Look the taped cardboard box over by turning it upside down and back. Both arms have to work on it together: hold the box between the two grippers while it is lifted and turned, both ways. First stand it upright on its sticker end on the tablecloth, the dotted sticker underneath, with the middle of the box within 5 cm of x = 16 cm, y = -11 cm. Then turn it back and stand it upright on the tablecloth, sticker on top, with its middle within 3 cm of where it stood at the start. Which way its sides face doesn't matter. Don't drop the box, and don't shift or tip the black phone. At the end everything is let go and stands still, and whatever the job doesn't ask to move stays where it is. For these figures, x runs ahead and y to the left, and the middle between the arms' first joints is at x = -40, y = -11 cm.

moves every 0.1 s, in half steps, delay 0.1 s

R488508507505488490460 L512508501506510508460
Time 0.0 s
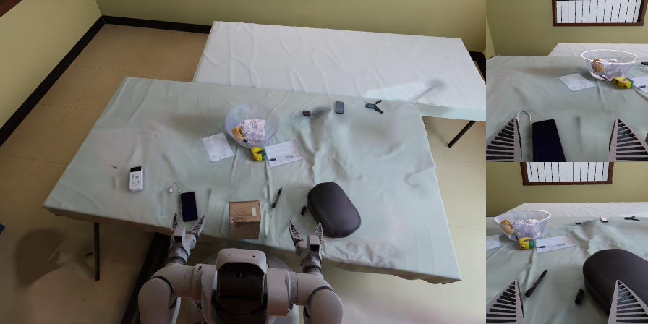C555 R567804375507537593600502492119e537752215 L438803382505535594600500494119e427752220

R477516511513478479460 L522516505513520517460
R469520514515472475467 L530520504515526521467
R467518514515472475491 L532518506517526519490
R469516516515472475500 L530520506517526519500
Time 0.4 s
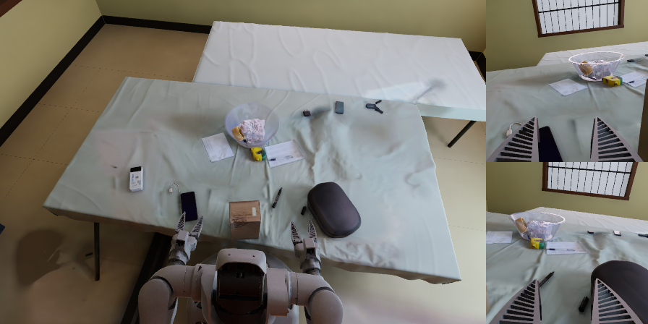C555 R563807377498529596599488506068e543756215 L442806383514528595598512482068e422753222

R469518516517470477500 L530520506517528519500
R469518516517470477500 L530518504517528519500
R469518516517470477500 L530518504517528519500
R469516516517470477500 L530520506517528519500
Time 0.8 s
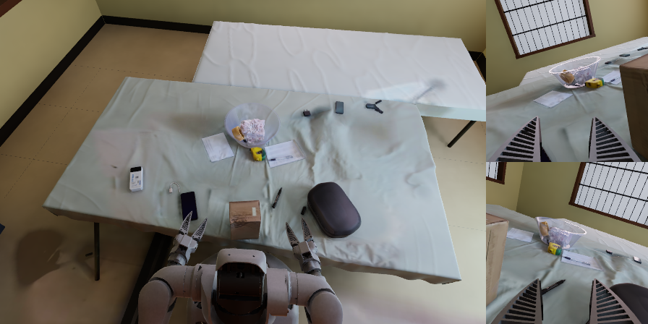C555 R556811380482520596592470524065e553763219 L448810383529520594590528466065e414758227

R471516516515470477500 L530520506517528519500
R471516516515468479500 L530518506517530517500
R473516516517468479500 L528518504517530517500
R475516515517468479500 L528518504515530517500
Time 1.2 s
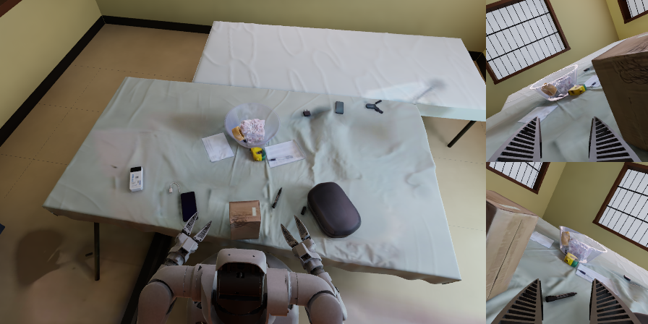C555 R550815382464515592580454538065e564772226 L453815384545514588577543454065e405764236

R475514515515468479500 L526518505515530517500
R475514515515466479500 L524518507517530517500
R477514515515466479500 L524516507517530515500
R477514515515466481500 L524516505515532515500
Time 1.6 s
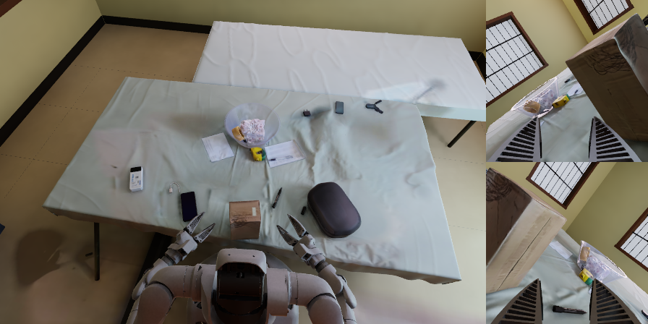C555 R545818384446512583562439550065e576780238 L458819384561511578561556444065e397769248

R475514513515466481500 L524518505515532515500
R479512513513466481500 L522516505515532517500
R479510513513466481500 L522514505513532517500
R481510515513466481500 L520514505513534515500
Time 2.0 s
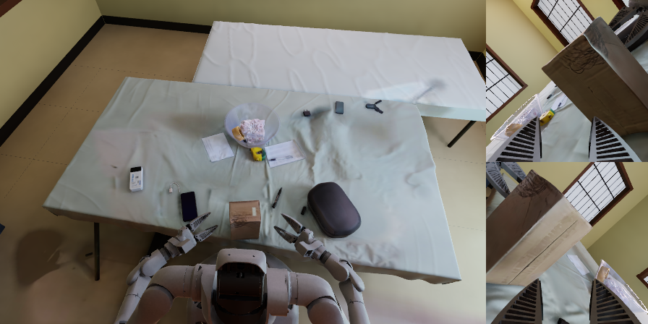C555 R539822385429513569541428556065e586785253 L463822384576511564542567439065e390773263

R483510515511466481500 L518514505513532515500
R493502512507478488500 L507504510509518510500
R497498514507482490500 L506506506506518508500
R488506507507478490500 L512510499507522510500
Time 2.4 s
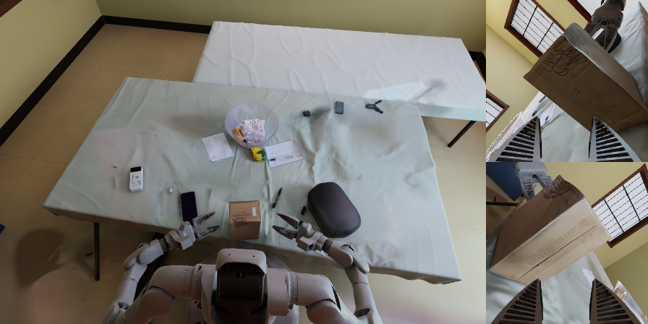C555 R535824387418518554521421558065e594786268 L466825385586514550525574437065e385773277

R493502512507480490500 L507502510509518510500
R499498512506488492500 L502498508506510506500
R498498508504490494500 L504502504504510504500
R494504502504486492500 L508508500504514506500
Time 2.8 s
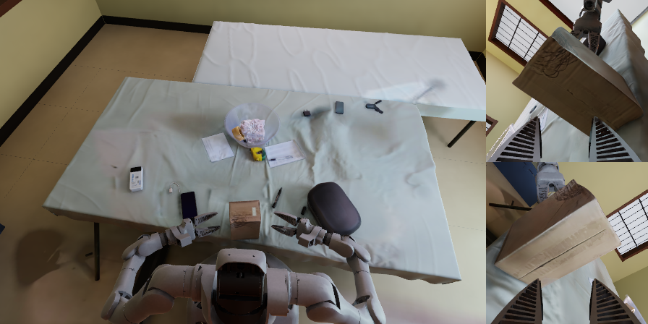C555 R533825388413521545510419557065e596787278 L467826385590516541514577438065e383773286

R494502506506484492500 L504504504506514508500
R495500510506484492500 L504502506506514508500
R497500510506488494500e516488541 L504506504504512506500e490488541
R501494510504494498500e513490521 L500502504502506504500e491488525
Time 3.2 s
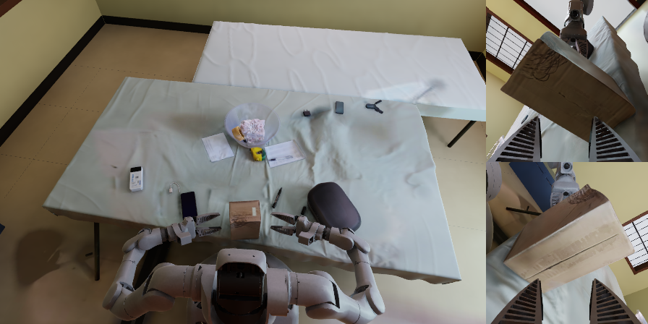C555 R531827388410525536500417556065e598786286 L469828385593519533505579439065e382773293

R506496506 L496500504
R502498502
hold
hold
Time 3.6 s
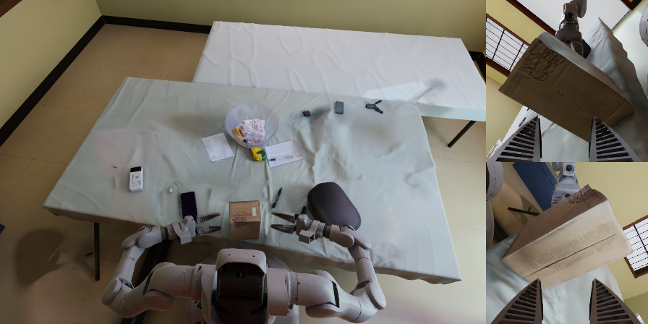C555 R532827389410525535498416555065e599785289 L469828385593520531503580440065e382772296

R471500490500496502500 L522498495500504498500
R443500481502492506500 L543496488502508496500
R455502487500494506500 L533496490502506496500
R464498500 L532500498
R460500508 L538504504
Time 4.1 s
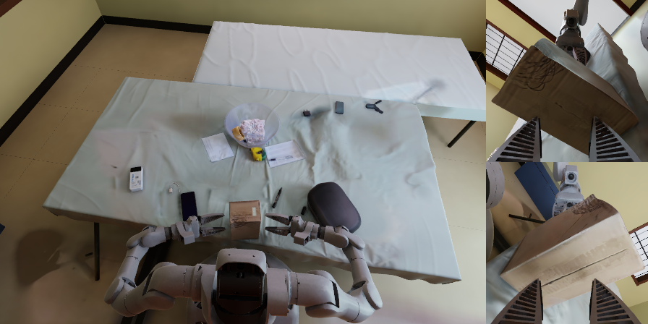C555 R524827386408523531498416555065e597787289 L474827384594517528503580440065e383773297

R466502504 L532502504
R478502499e506496498 L522500501e498498506
R486506493e512492493 L516502495e494494502
R489504491 L510502491
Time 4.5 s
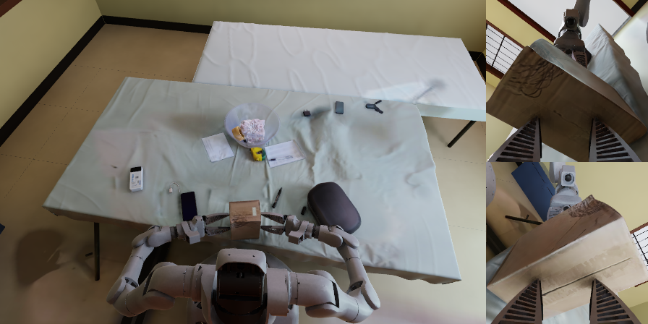C555 R518827387408522532499416554065e596788288 L480828385594517528503580440065e384775297

R491498488 L507496490
R493490488498498500500 L507488490496502500500
R493478488488496503500 L505476490488506497500
R493470486480494505500 L505466490482508495500
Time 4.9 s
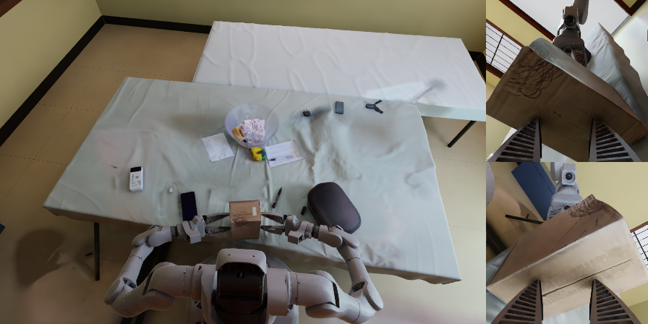C555 R518825387408523532499417556065e598786287 L481826384594518528503578438065e382772297

R495456486472492506500 L504452492474508495500
R495446486466490506500 L504442492468510494500
R495466488482492503500 L504462492480508497500
R496486494 L504484496
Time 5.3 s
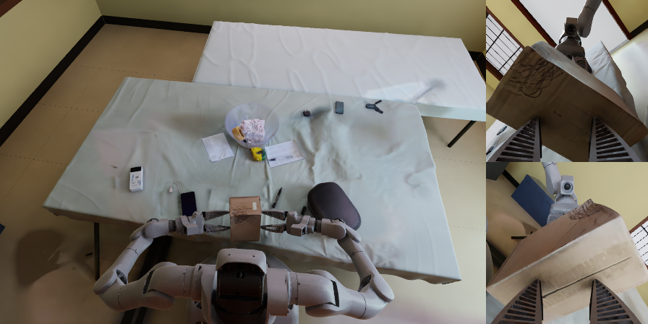C555 R518818385406524523500430572065e606779289 L481818383596519519502564424065e377764303

R494496494 L504494496
R494496494 L504496498
R494496496 L504496498
R494498496 L504494498
R494498494 L504496498
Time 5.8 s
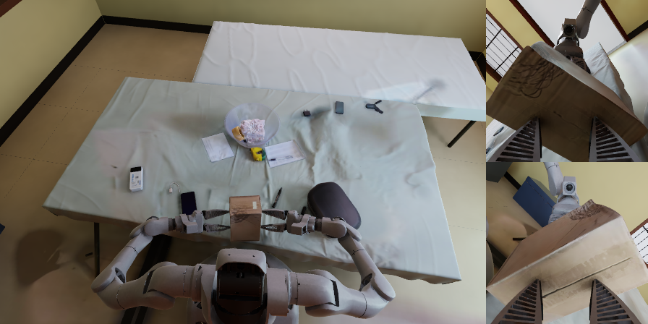C555 R518817385406524523500431572065e607778290 L481818383596520518501564423065e376762304

R494498494 L504496496
R494498494 L504494496
R495474490484498505500 L504472494486504495500
R495452484468496508500 L505450490469508492500
R495444484462494508500 L503440490463508492500
R495444484463494510500 L503440490464508494500
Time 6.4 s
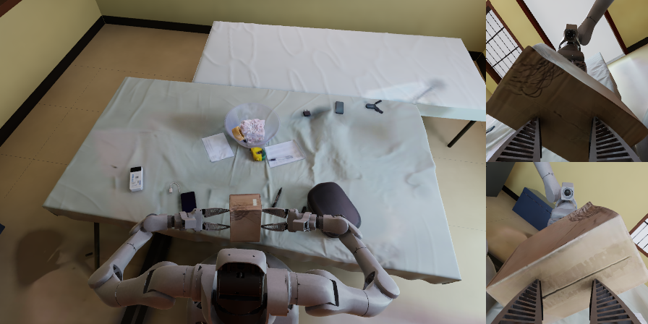C555 R518813384405524519501440580065e610774290 L481813382597519514502554416065e375758306

R495446484465494510500 L503444490464508494500
R495446484464496508500 L503444490463508492500
R495446486462496508500 L504444492463506492500e494474506
R497448486463498510500e512480503 L504446492463506492500e494478502
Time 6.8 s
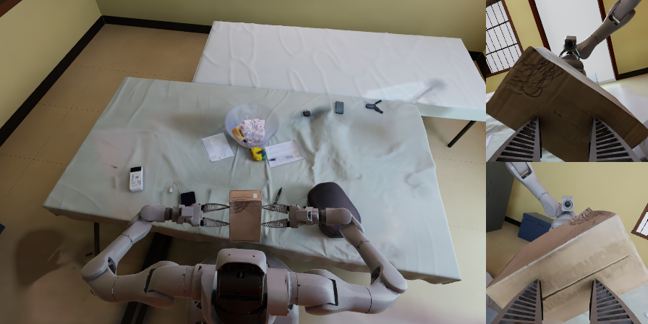C555 R518801381403520511503464593065e615767292 L481802380599516505500529404065e373749310

R497452488463498510500e508484502 L506448492461504492500
R495456486461498510500 L504450492462504494500
R495458490461500510500 L504452496461504492500
R496458492463500510500 L504456498461502492500e498496498
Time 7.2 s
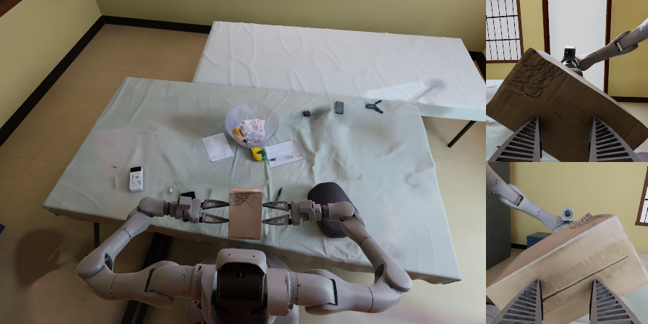C555 R518790380401514505504495600065e618763293 L481790379599510497498498400065e372743312

R498462496463500510500 L504458500461500492500e500504494
R498464498463500510500e496506502 L506466500459500490500
R496470502463502512500e492516500 L506472504459500490500
R494476502461504514500 L504470508463500492500
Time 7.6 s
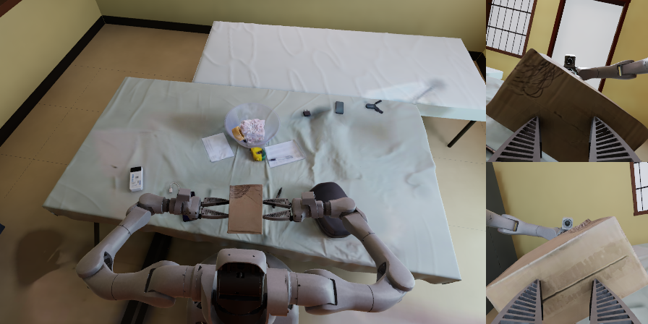C555 R518782380400508504505522597065e619760294 L482782380600504495497470405065e371743312

R496484506461504512500 L503476514463498492500
R497486512463504512500 L503482518461496492500e504524498
R499492518463504512500e484526509 L503490522461494492500e506532498
R499496522463504512500e481532511 L503498524461494490500
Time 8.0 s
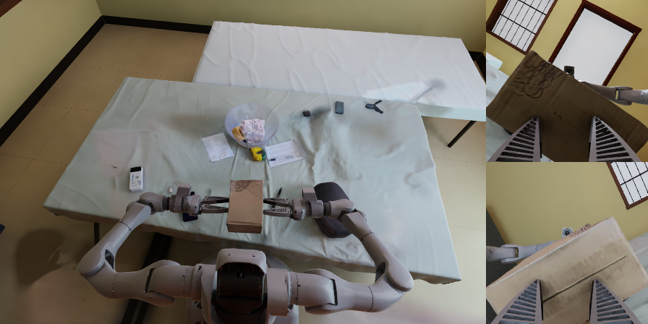C555 R518779383400500506506548587065e618762295 L482778383600498497497446416065e372744313

R499500526461506512500 L504504528461494492500
R500506532461508512500 L504504534461492492500
R500512534463508510500 L504510534461492492500
R500516536462506508500 L506516534462492494500
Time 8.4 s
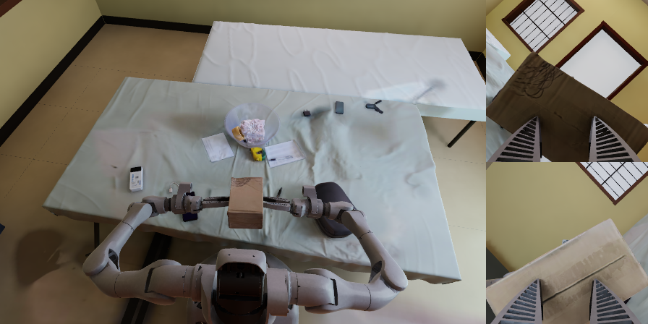C555 R519780389401494513505571570065e615767298 L483780388600493503497424435065e373748315

R502520538462506508500e477530521 L506520538462492494500e515534511
R500522540462508508500e475530519 L506524538462492494500e517538511
R500524542462510508500 L508526538462492494500
R500530542462508506500 L508530538462492494500
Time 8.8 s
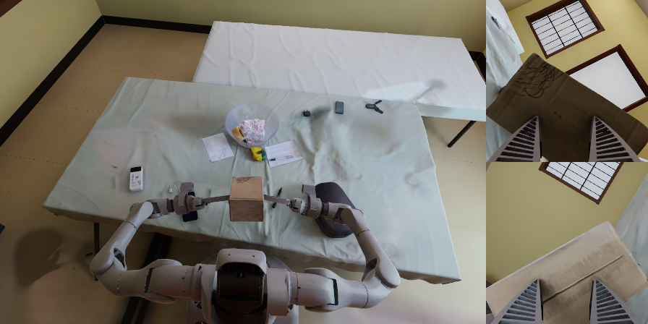C555 R520785397402494521505588548065e611771302 L484786396599492511498409459065e376754317

R500534542462508504500 L508534538462492494500
R500534542462510504500 L508534538464492494500
R500540542462508502500 L510538539464492496500
R498544540462508502500 L510540539462492496500
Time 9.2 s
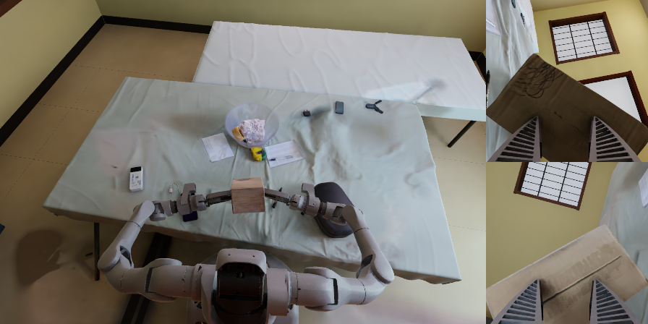C555 R521793407404498530505598521065e608774306 L485794403598494520497401485065e379759321

R498542542464508500500 L510540539462492494500
R498548540462508500500 L510546537462492494500
R498548540462508498500 L510546537462492494500
R498550538464506496500 L510548537462492496500
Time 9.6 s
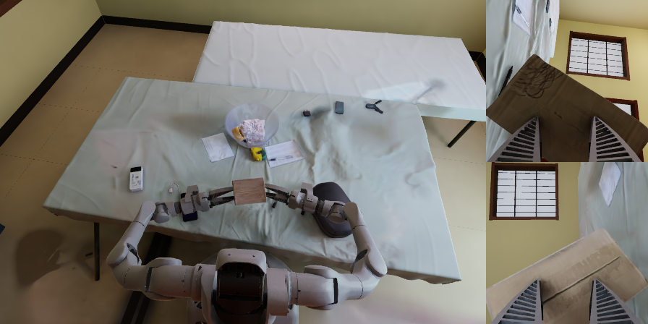C555 R523802415407507536506600497065e604776312 L486803410596498526495401510065e383763325

R498552536464506494500 L510550535464492496500
R496552536466506494500 L510550533464492496500
R495528520482502497500 L509526520480496497500e514498527
R493528520480502497500e496488530 L507526520480496495500e516498527
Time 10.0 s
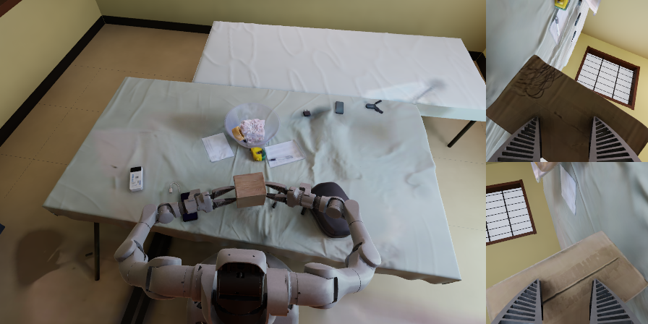C555 R524816424410522538509594468065e601776319 L488816417595504532491408538065e388766331

R491542523470502496500e492486535 L503538526470494496500
R497524518482500493500 L509524518480496497500
R493516518488500495500 L509516516486496497500
R491528513484500495500 L507530514480496497500
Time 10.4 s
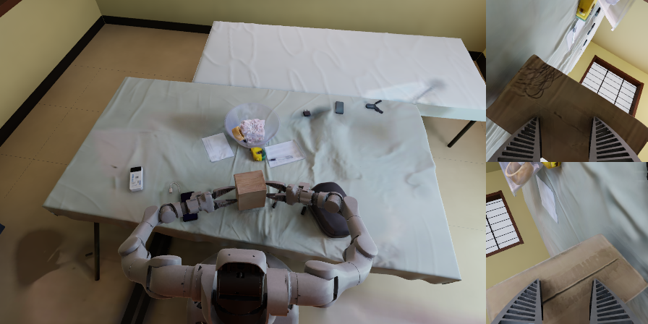C555 R525823428412531537511587453065e600774324 L488823420594508534489416552065e391766335

R490520509488500497500 L505522512486496497500
R490506503 L505506510
R490506497 L504506504
R498506500 L496504502
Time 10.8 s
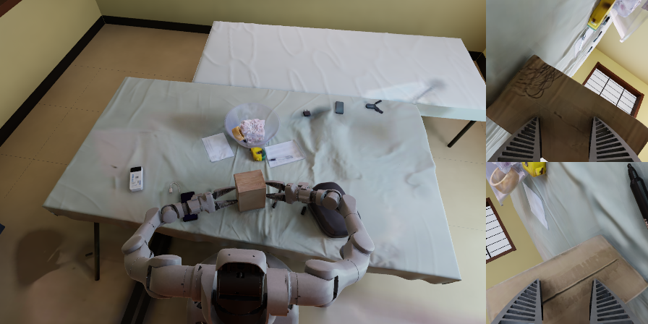C555 R525827430414535536512584447065e598774327 L488827422593510535486420558065e394768337

R506504504 L492502502
R504500504 L492500502
R504494502 L492500500
R506496498 L490502499
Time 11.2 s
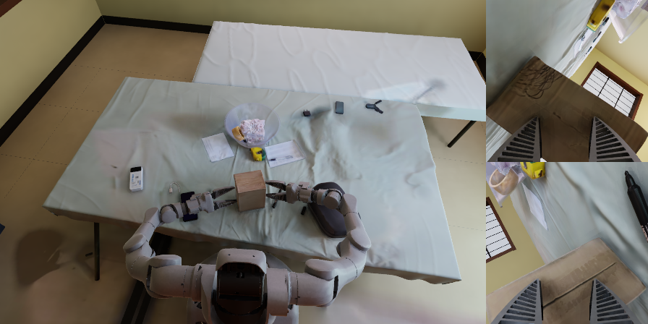C555 R526828431413535535513584447065e596774330 L487827423593509535486420558065e395768338

R508496498 L488502497
R508496498 L488502497
R508498498 L488502497
R506498498 L488504497
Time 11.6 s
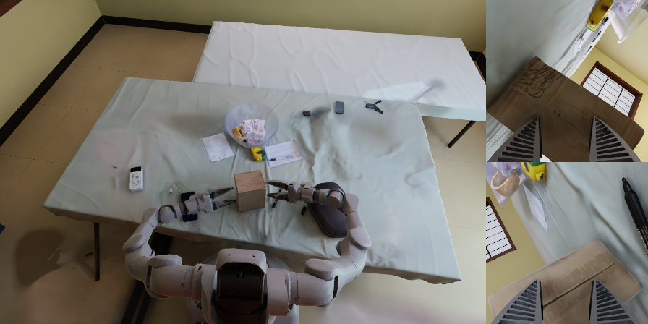C555 R529828431413535535513584447065e595773331 L485827422593509535486420558065e394767338

R502498498 L490504499
L494504500
R498498498 L496502500
R498498496
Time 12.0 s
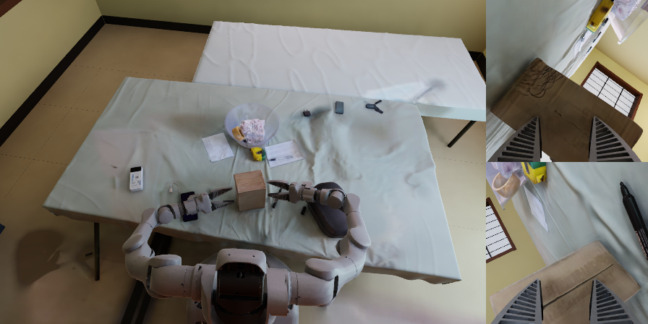C555 R530828431413535535513584447065e595773332 L484827422593509535486420559065e394767338

R496500496
R496500498
hold
hold
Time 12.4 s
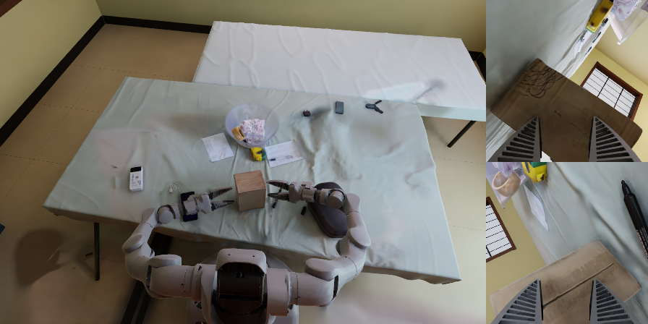C555 R529827431413535534513584447065e596773331 L484827422593509535486420558065e394767338

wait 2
R488502493500504500500 L510500501500502502500
R475502487502508500500 L520500505500504504500
R483510485 L522498507
R489510489 L519492509
R492502494 L518494501
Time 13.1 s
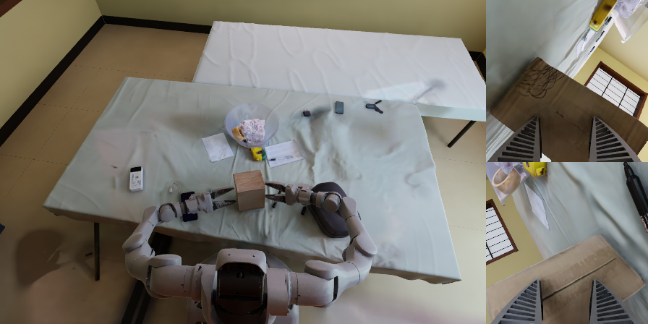C555 R525828429414535537512584447065e600774324 L486827422593511534489420559065e394767339

R489500491 L518496495
R491492488 L512490493
R491484488502498504500e499508490 L508482494502500498500
R491472484510496505500e497510486 L505472490512502499500
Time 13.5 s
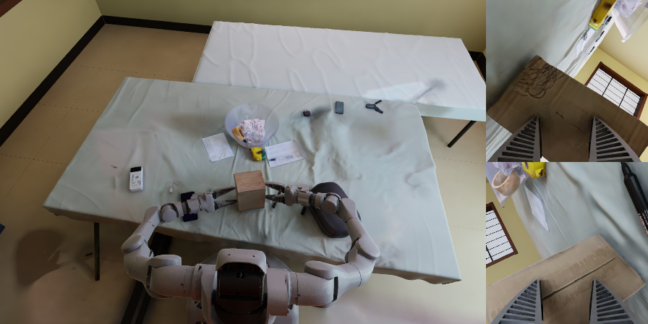C555 R525827429415535539511584448065e602774321 L488826422593511534488419558065e393767337

R487470475516494507500 L501468486518504501500
R486458465527492509500 L501460480528506502500
R488446459535490510500 L501448474536508502500
R488468467521492509500 L503468478520506501500
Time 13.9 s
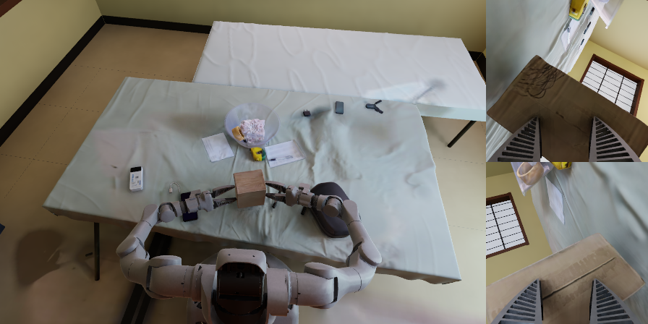C555 R524819426412525541509592463065e602775318 L487819420594507534491410543065e389765334

R491494478502496504500 L505492486
R493498490 L508498494
R494496492 L508496498
R492496492 L506496498
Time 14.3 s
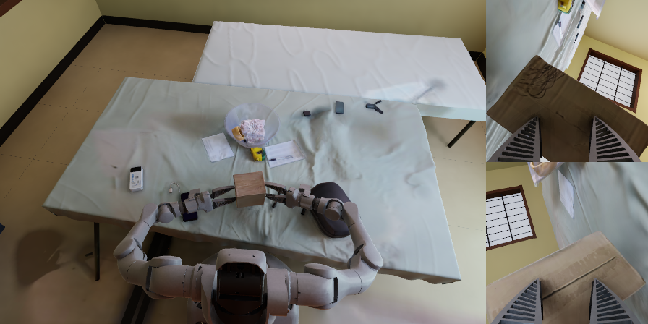C555 R524817424411522541508594468065e603776316 L487817418594506532493408539065e388764332

R492496494 L506496498
R492496494 L506496498
R492496492 L506496498
R491474478516494505500 L503474486516504499500
R488450463533490508500 L500452472532508500500
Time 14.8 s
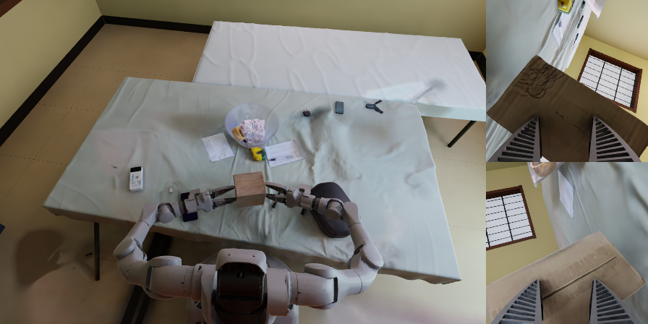C555 R524816424411520541508595470065e603776315 L487816418595505532493407536065e387764332

R485446449537488508500 L500446462538510500500
R487450445534488506500 L500450460538510500500
R487452445534488506500 L500450460536510500500
R487452447536488504500 L500450458536510502500
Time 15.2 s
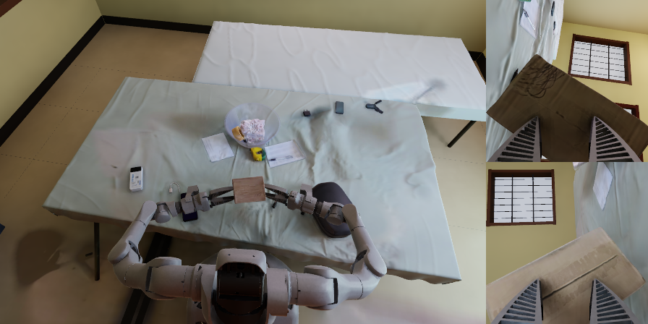C555 R522805416408506538505600497065e605776310 L486805412596498527495401510065e383762327

R489452447536488502500 L500452458538510502500
R489454447536486500500 L499454456538510502500
R489456447536486498500 L497454456536510502500
R489456449536488498500 L497456456536510502500
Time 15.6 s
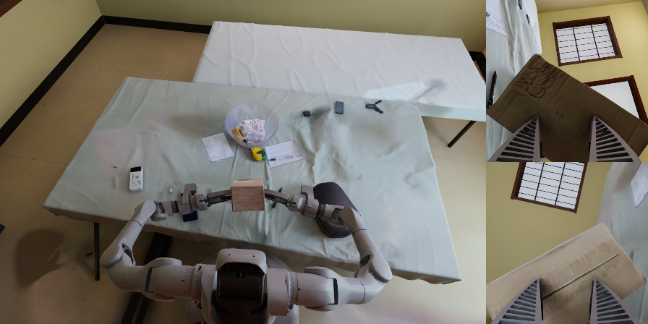C555 R521796407405497531504598521065e607775306 L485796405598494520497401486065e380758323

R489460451538488498500 L499458456538510504500
R491462450538488496500 L499460456538510504500
R491462452538490494500 L499464456538510504500
R491466452538490494500 L499466456536508504500
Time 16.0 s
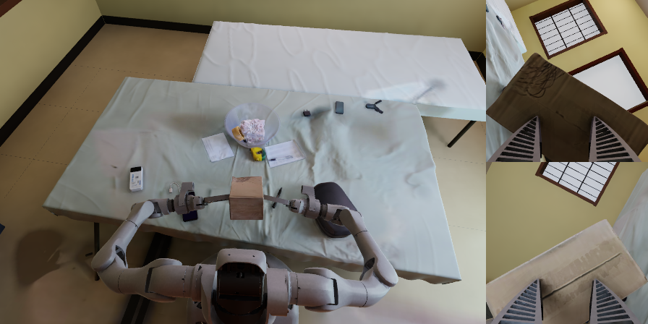C555 R520787398403493521504588547065e610772302 L483787397599492511498409459065e376753319

R491472452538490492500 L500470458536508504500
R491474454538490492500 L500476458536510504500
R492478456538490492500e507494482 L500478462538510504500
R492482460537490490500e503496482 L500480464538508506500e493496474
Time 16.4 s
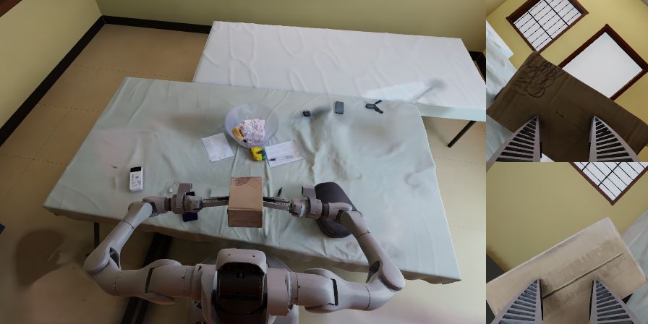C555 R518781389401494513505572570065e614768298 L482781389600493503497423436065e373748316

R490490463535492490500 L500488468536506506500e494502472
R492494466535492490500 L504498466534506504500
R494502470537492490500 L504502470536506506500
R495506474537492490500 L503506476538506506500
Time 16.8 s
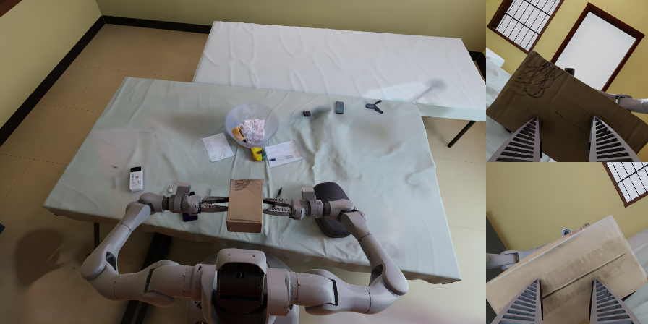C555 R517779383400500506505550586065e615767295 L482779383600499498497444417065e372747311

R495512478537494490500 L501514480536504506500
R497514482539494490500 L501516484536502506500
R497522486539496490500 L503524486538502506500
R495526490537496490500 L503528490538502506500e503522484
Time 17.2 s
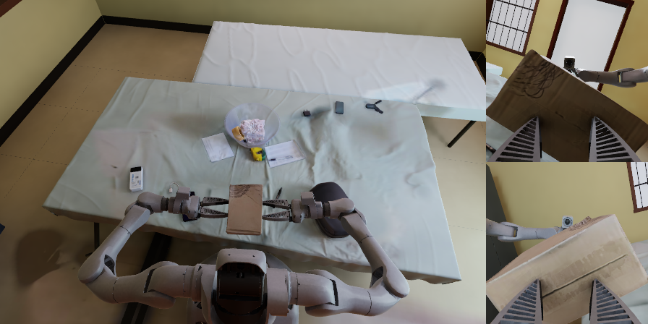C555 R517783379400509503505521598065e615767293 L481783379600507495497472404065e372747308

R496530494537498490500 L502530496538500504500
R496532498540498492500 L504534498538500504500
R496538500538498492500 L502538502536498504500
R496540504538500492500 L502540506536496504500e504510498
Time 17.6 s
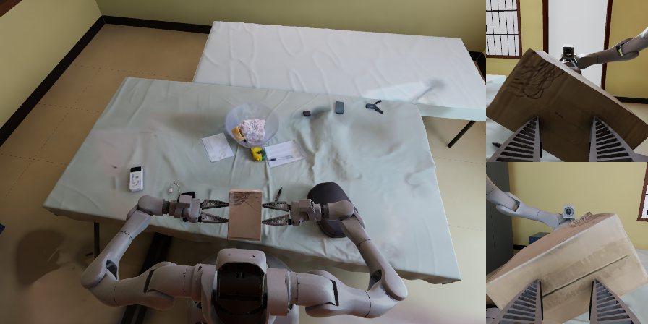C555 R517790379401516504504496600065e614769291 L481789378599513496497497400065e372751306

R496542504538500492500e496506492 L502544506538496504500e502508500
R496542504540500492500e498504494 L500544506538496506500
R498540506540500492500 L504544508538496504500
R496542508540500492500 L505546510538494504500
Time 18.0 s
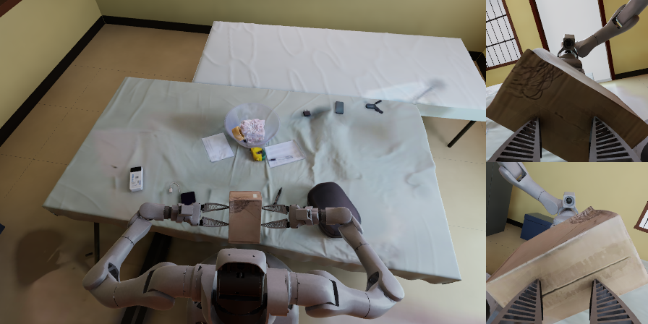C555 R517801380403522510502469595065e612772289 L481800379598519503498524403065e373754305

R494546508540502494500 L505546510538494504500e513534489
R494544508540504496500 L504544508538494502500e515538487
R494544506538504496500e469534488 L504544508538494502500
R494544506538504496500e463536490 L506546508538494500500
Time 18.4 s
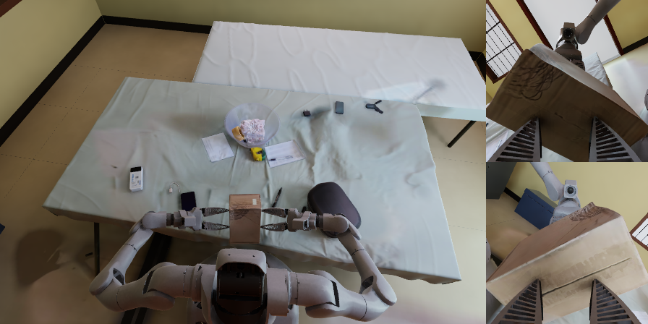C555 R518813383405526519500440580065e606779287 L481813381597522513499553416065e376762301

R494520502522502499500 L506522506522496499500
R492514500518502501500 L506514506520496497500
R494524502524500499500 L506522504524494499500
R494524500524500501500 L508524502522494499500
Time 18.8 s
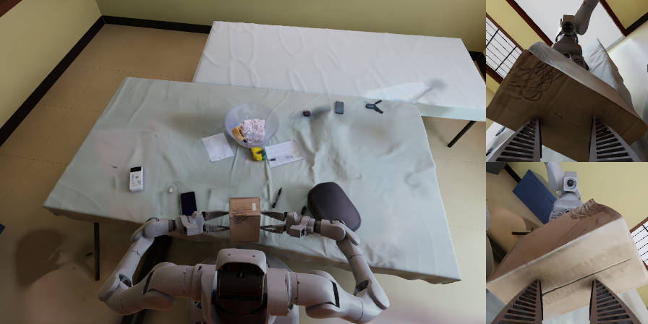C555 R518821385407525526499427568065e601784286 L480821383596522520500569427065e380770298

R494508500516500501500 L508510502514496497500
R492504500512502501500 L508504502512498497500
R494508498512500501500 L506508502512498497500
R492508494510500501500 L506508500510498497500
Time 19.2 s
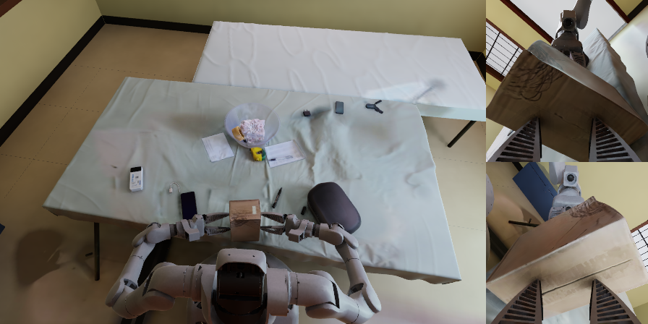C555 R518824386408524530498420560065e596788286 L481825383595520525501575434065e384775295

R494504498510500501500 L506504502508498498500
R492506494508500502500 L506506502508498500500
R494506494506498500500 L506508500506500500500
R494510492 L506510498
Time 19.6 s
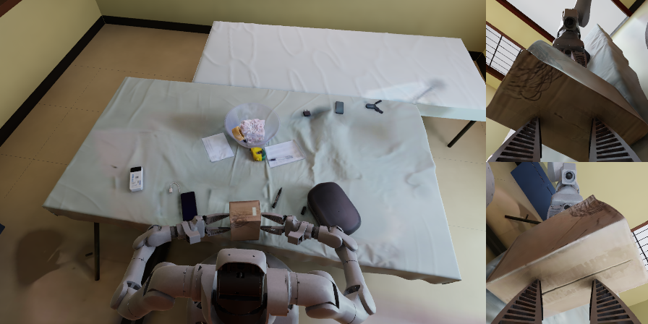C555 R518826387408522533500416555065e592791286 L481827384594518528502580440065e387778294

R494512492 L506512498
R494512492e508496502 L506512500
R494510492e510494499 L508510498
R495508490 L508510496
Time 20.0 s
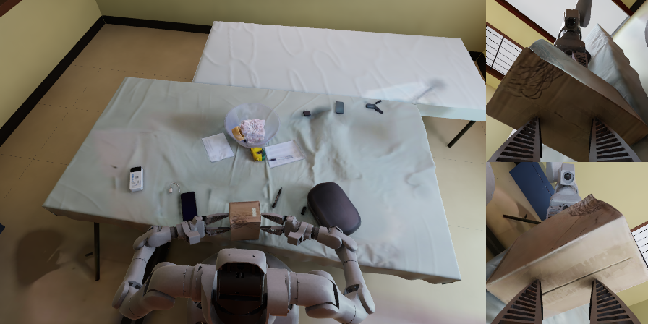C555 R518827387408520533500416554065e591791287 L480827384594517528503580441065e388779294

R495508490 L508508496e496496504
R493508490 L508508496e496496504
R493508490 L506510496
R493508490 L506508496
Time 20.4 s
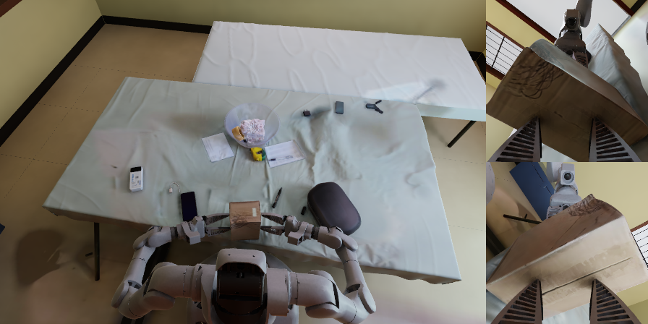C555 R518827387408521533500416554065e592790287 L481827384594517528503580441065e387778295

R493508490 L508508496
R493508490 L508508496
R504508494 L498508498
R512508497 L488508503
R530504494 L472504500
R542494496 L460494496
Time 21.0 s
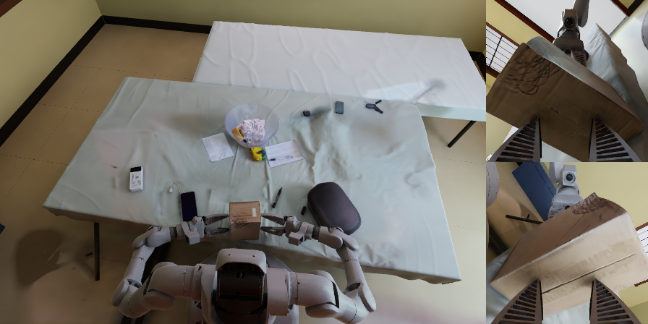C555 R520828386408522532499416554065e593790287 L479829384594518527502580440065e386778295

R556482493496512506540 L446482493496488494540
R565474488491522513540 L436476494489476489540
R565470476485526515535e545458419 L437468482483474485536e470456428
R565460476485526515518e549444413 L437456480481474485519e468444426
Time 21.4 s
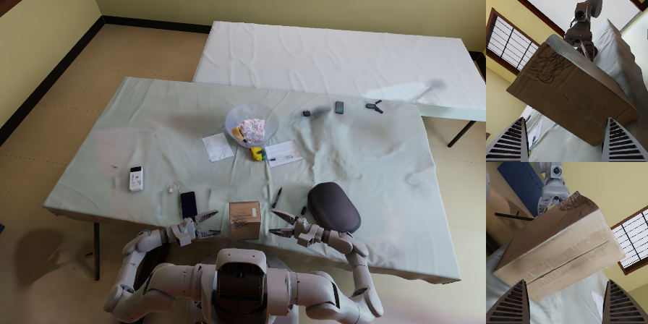C555 R531823386410517541511418556106e597786281 L467825383592515537512577438106e383773289

R563452474485522513508 L441446479483476487509
R557446475485520511500 L447442477483476487500
R527472478490510507500 L473468482490486493500
R501504480494502502500 L497498484494498496500
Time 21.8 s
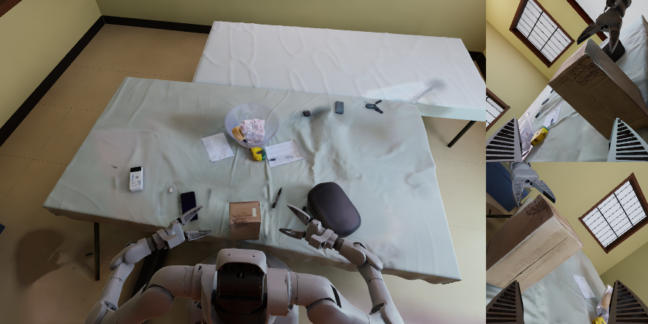C555 R544811384417513554527425560118e605776267 L455814381586512550529569434119e378762275

R498502494
L498496502
L500494502
L500494502
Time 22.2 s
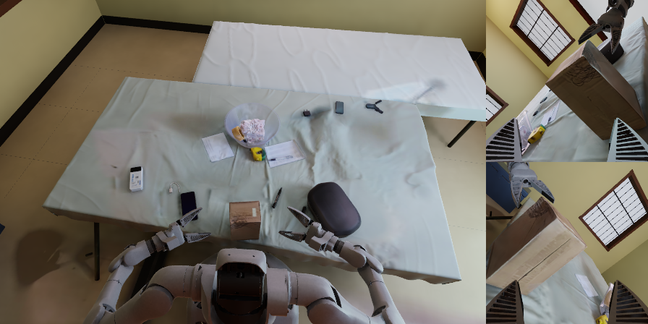C555 R544812382417513554528426561118e606774265 L455814380586512550530568433119e377761274

L500494502
L500496502
hold
hold
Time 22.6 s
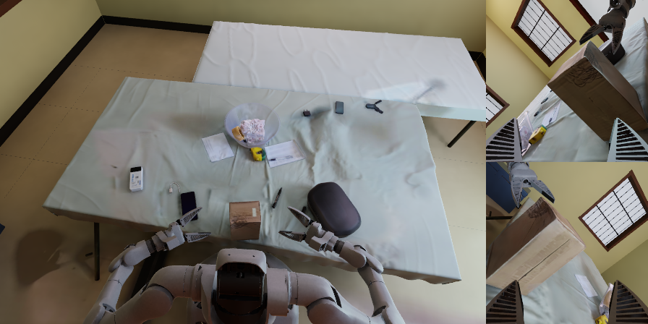C555 R544812383417513554528426561118e606774265 L455813380586512550530568433119e377761274

hold
hold
hold
hold
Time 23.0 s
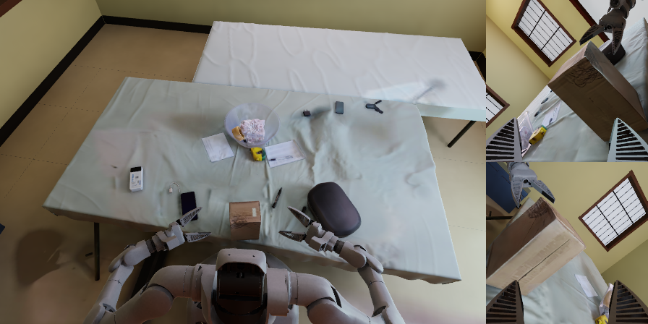C555 R544812383417513554528426561118e606774265 L455813380586511550530568433119e377761274

hold
hold
hold
hold
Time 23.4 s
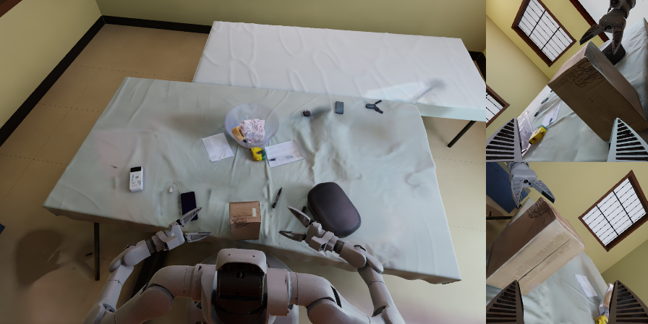C555 R544812382417513554528426561118e606774265 L455813380586511550530568433119e377761274

hold
hold
hold
hold
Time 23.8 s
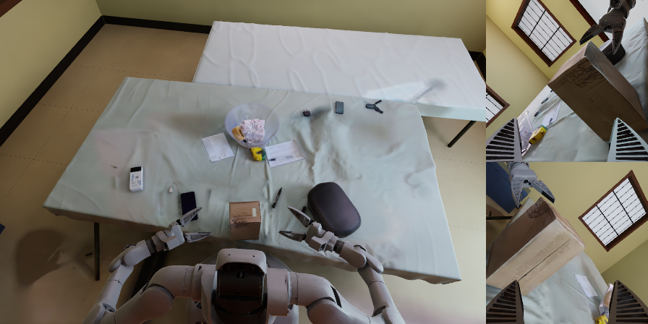C555 R544812382417513554528426561118e606774265 L455813380586511550530568433119e377761274

done
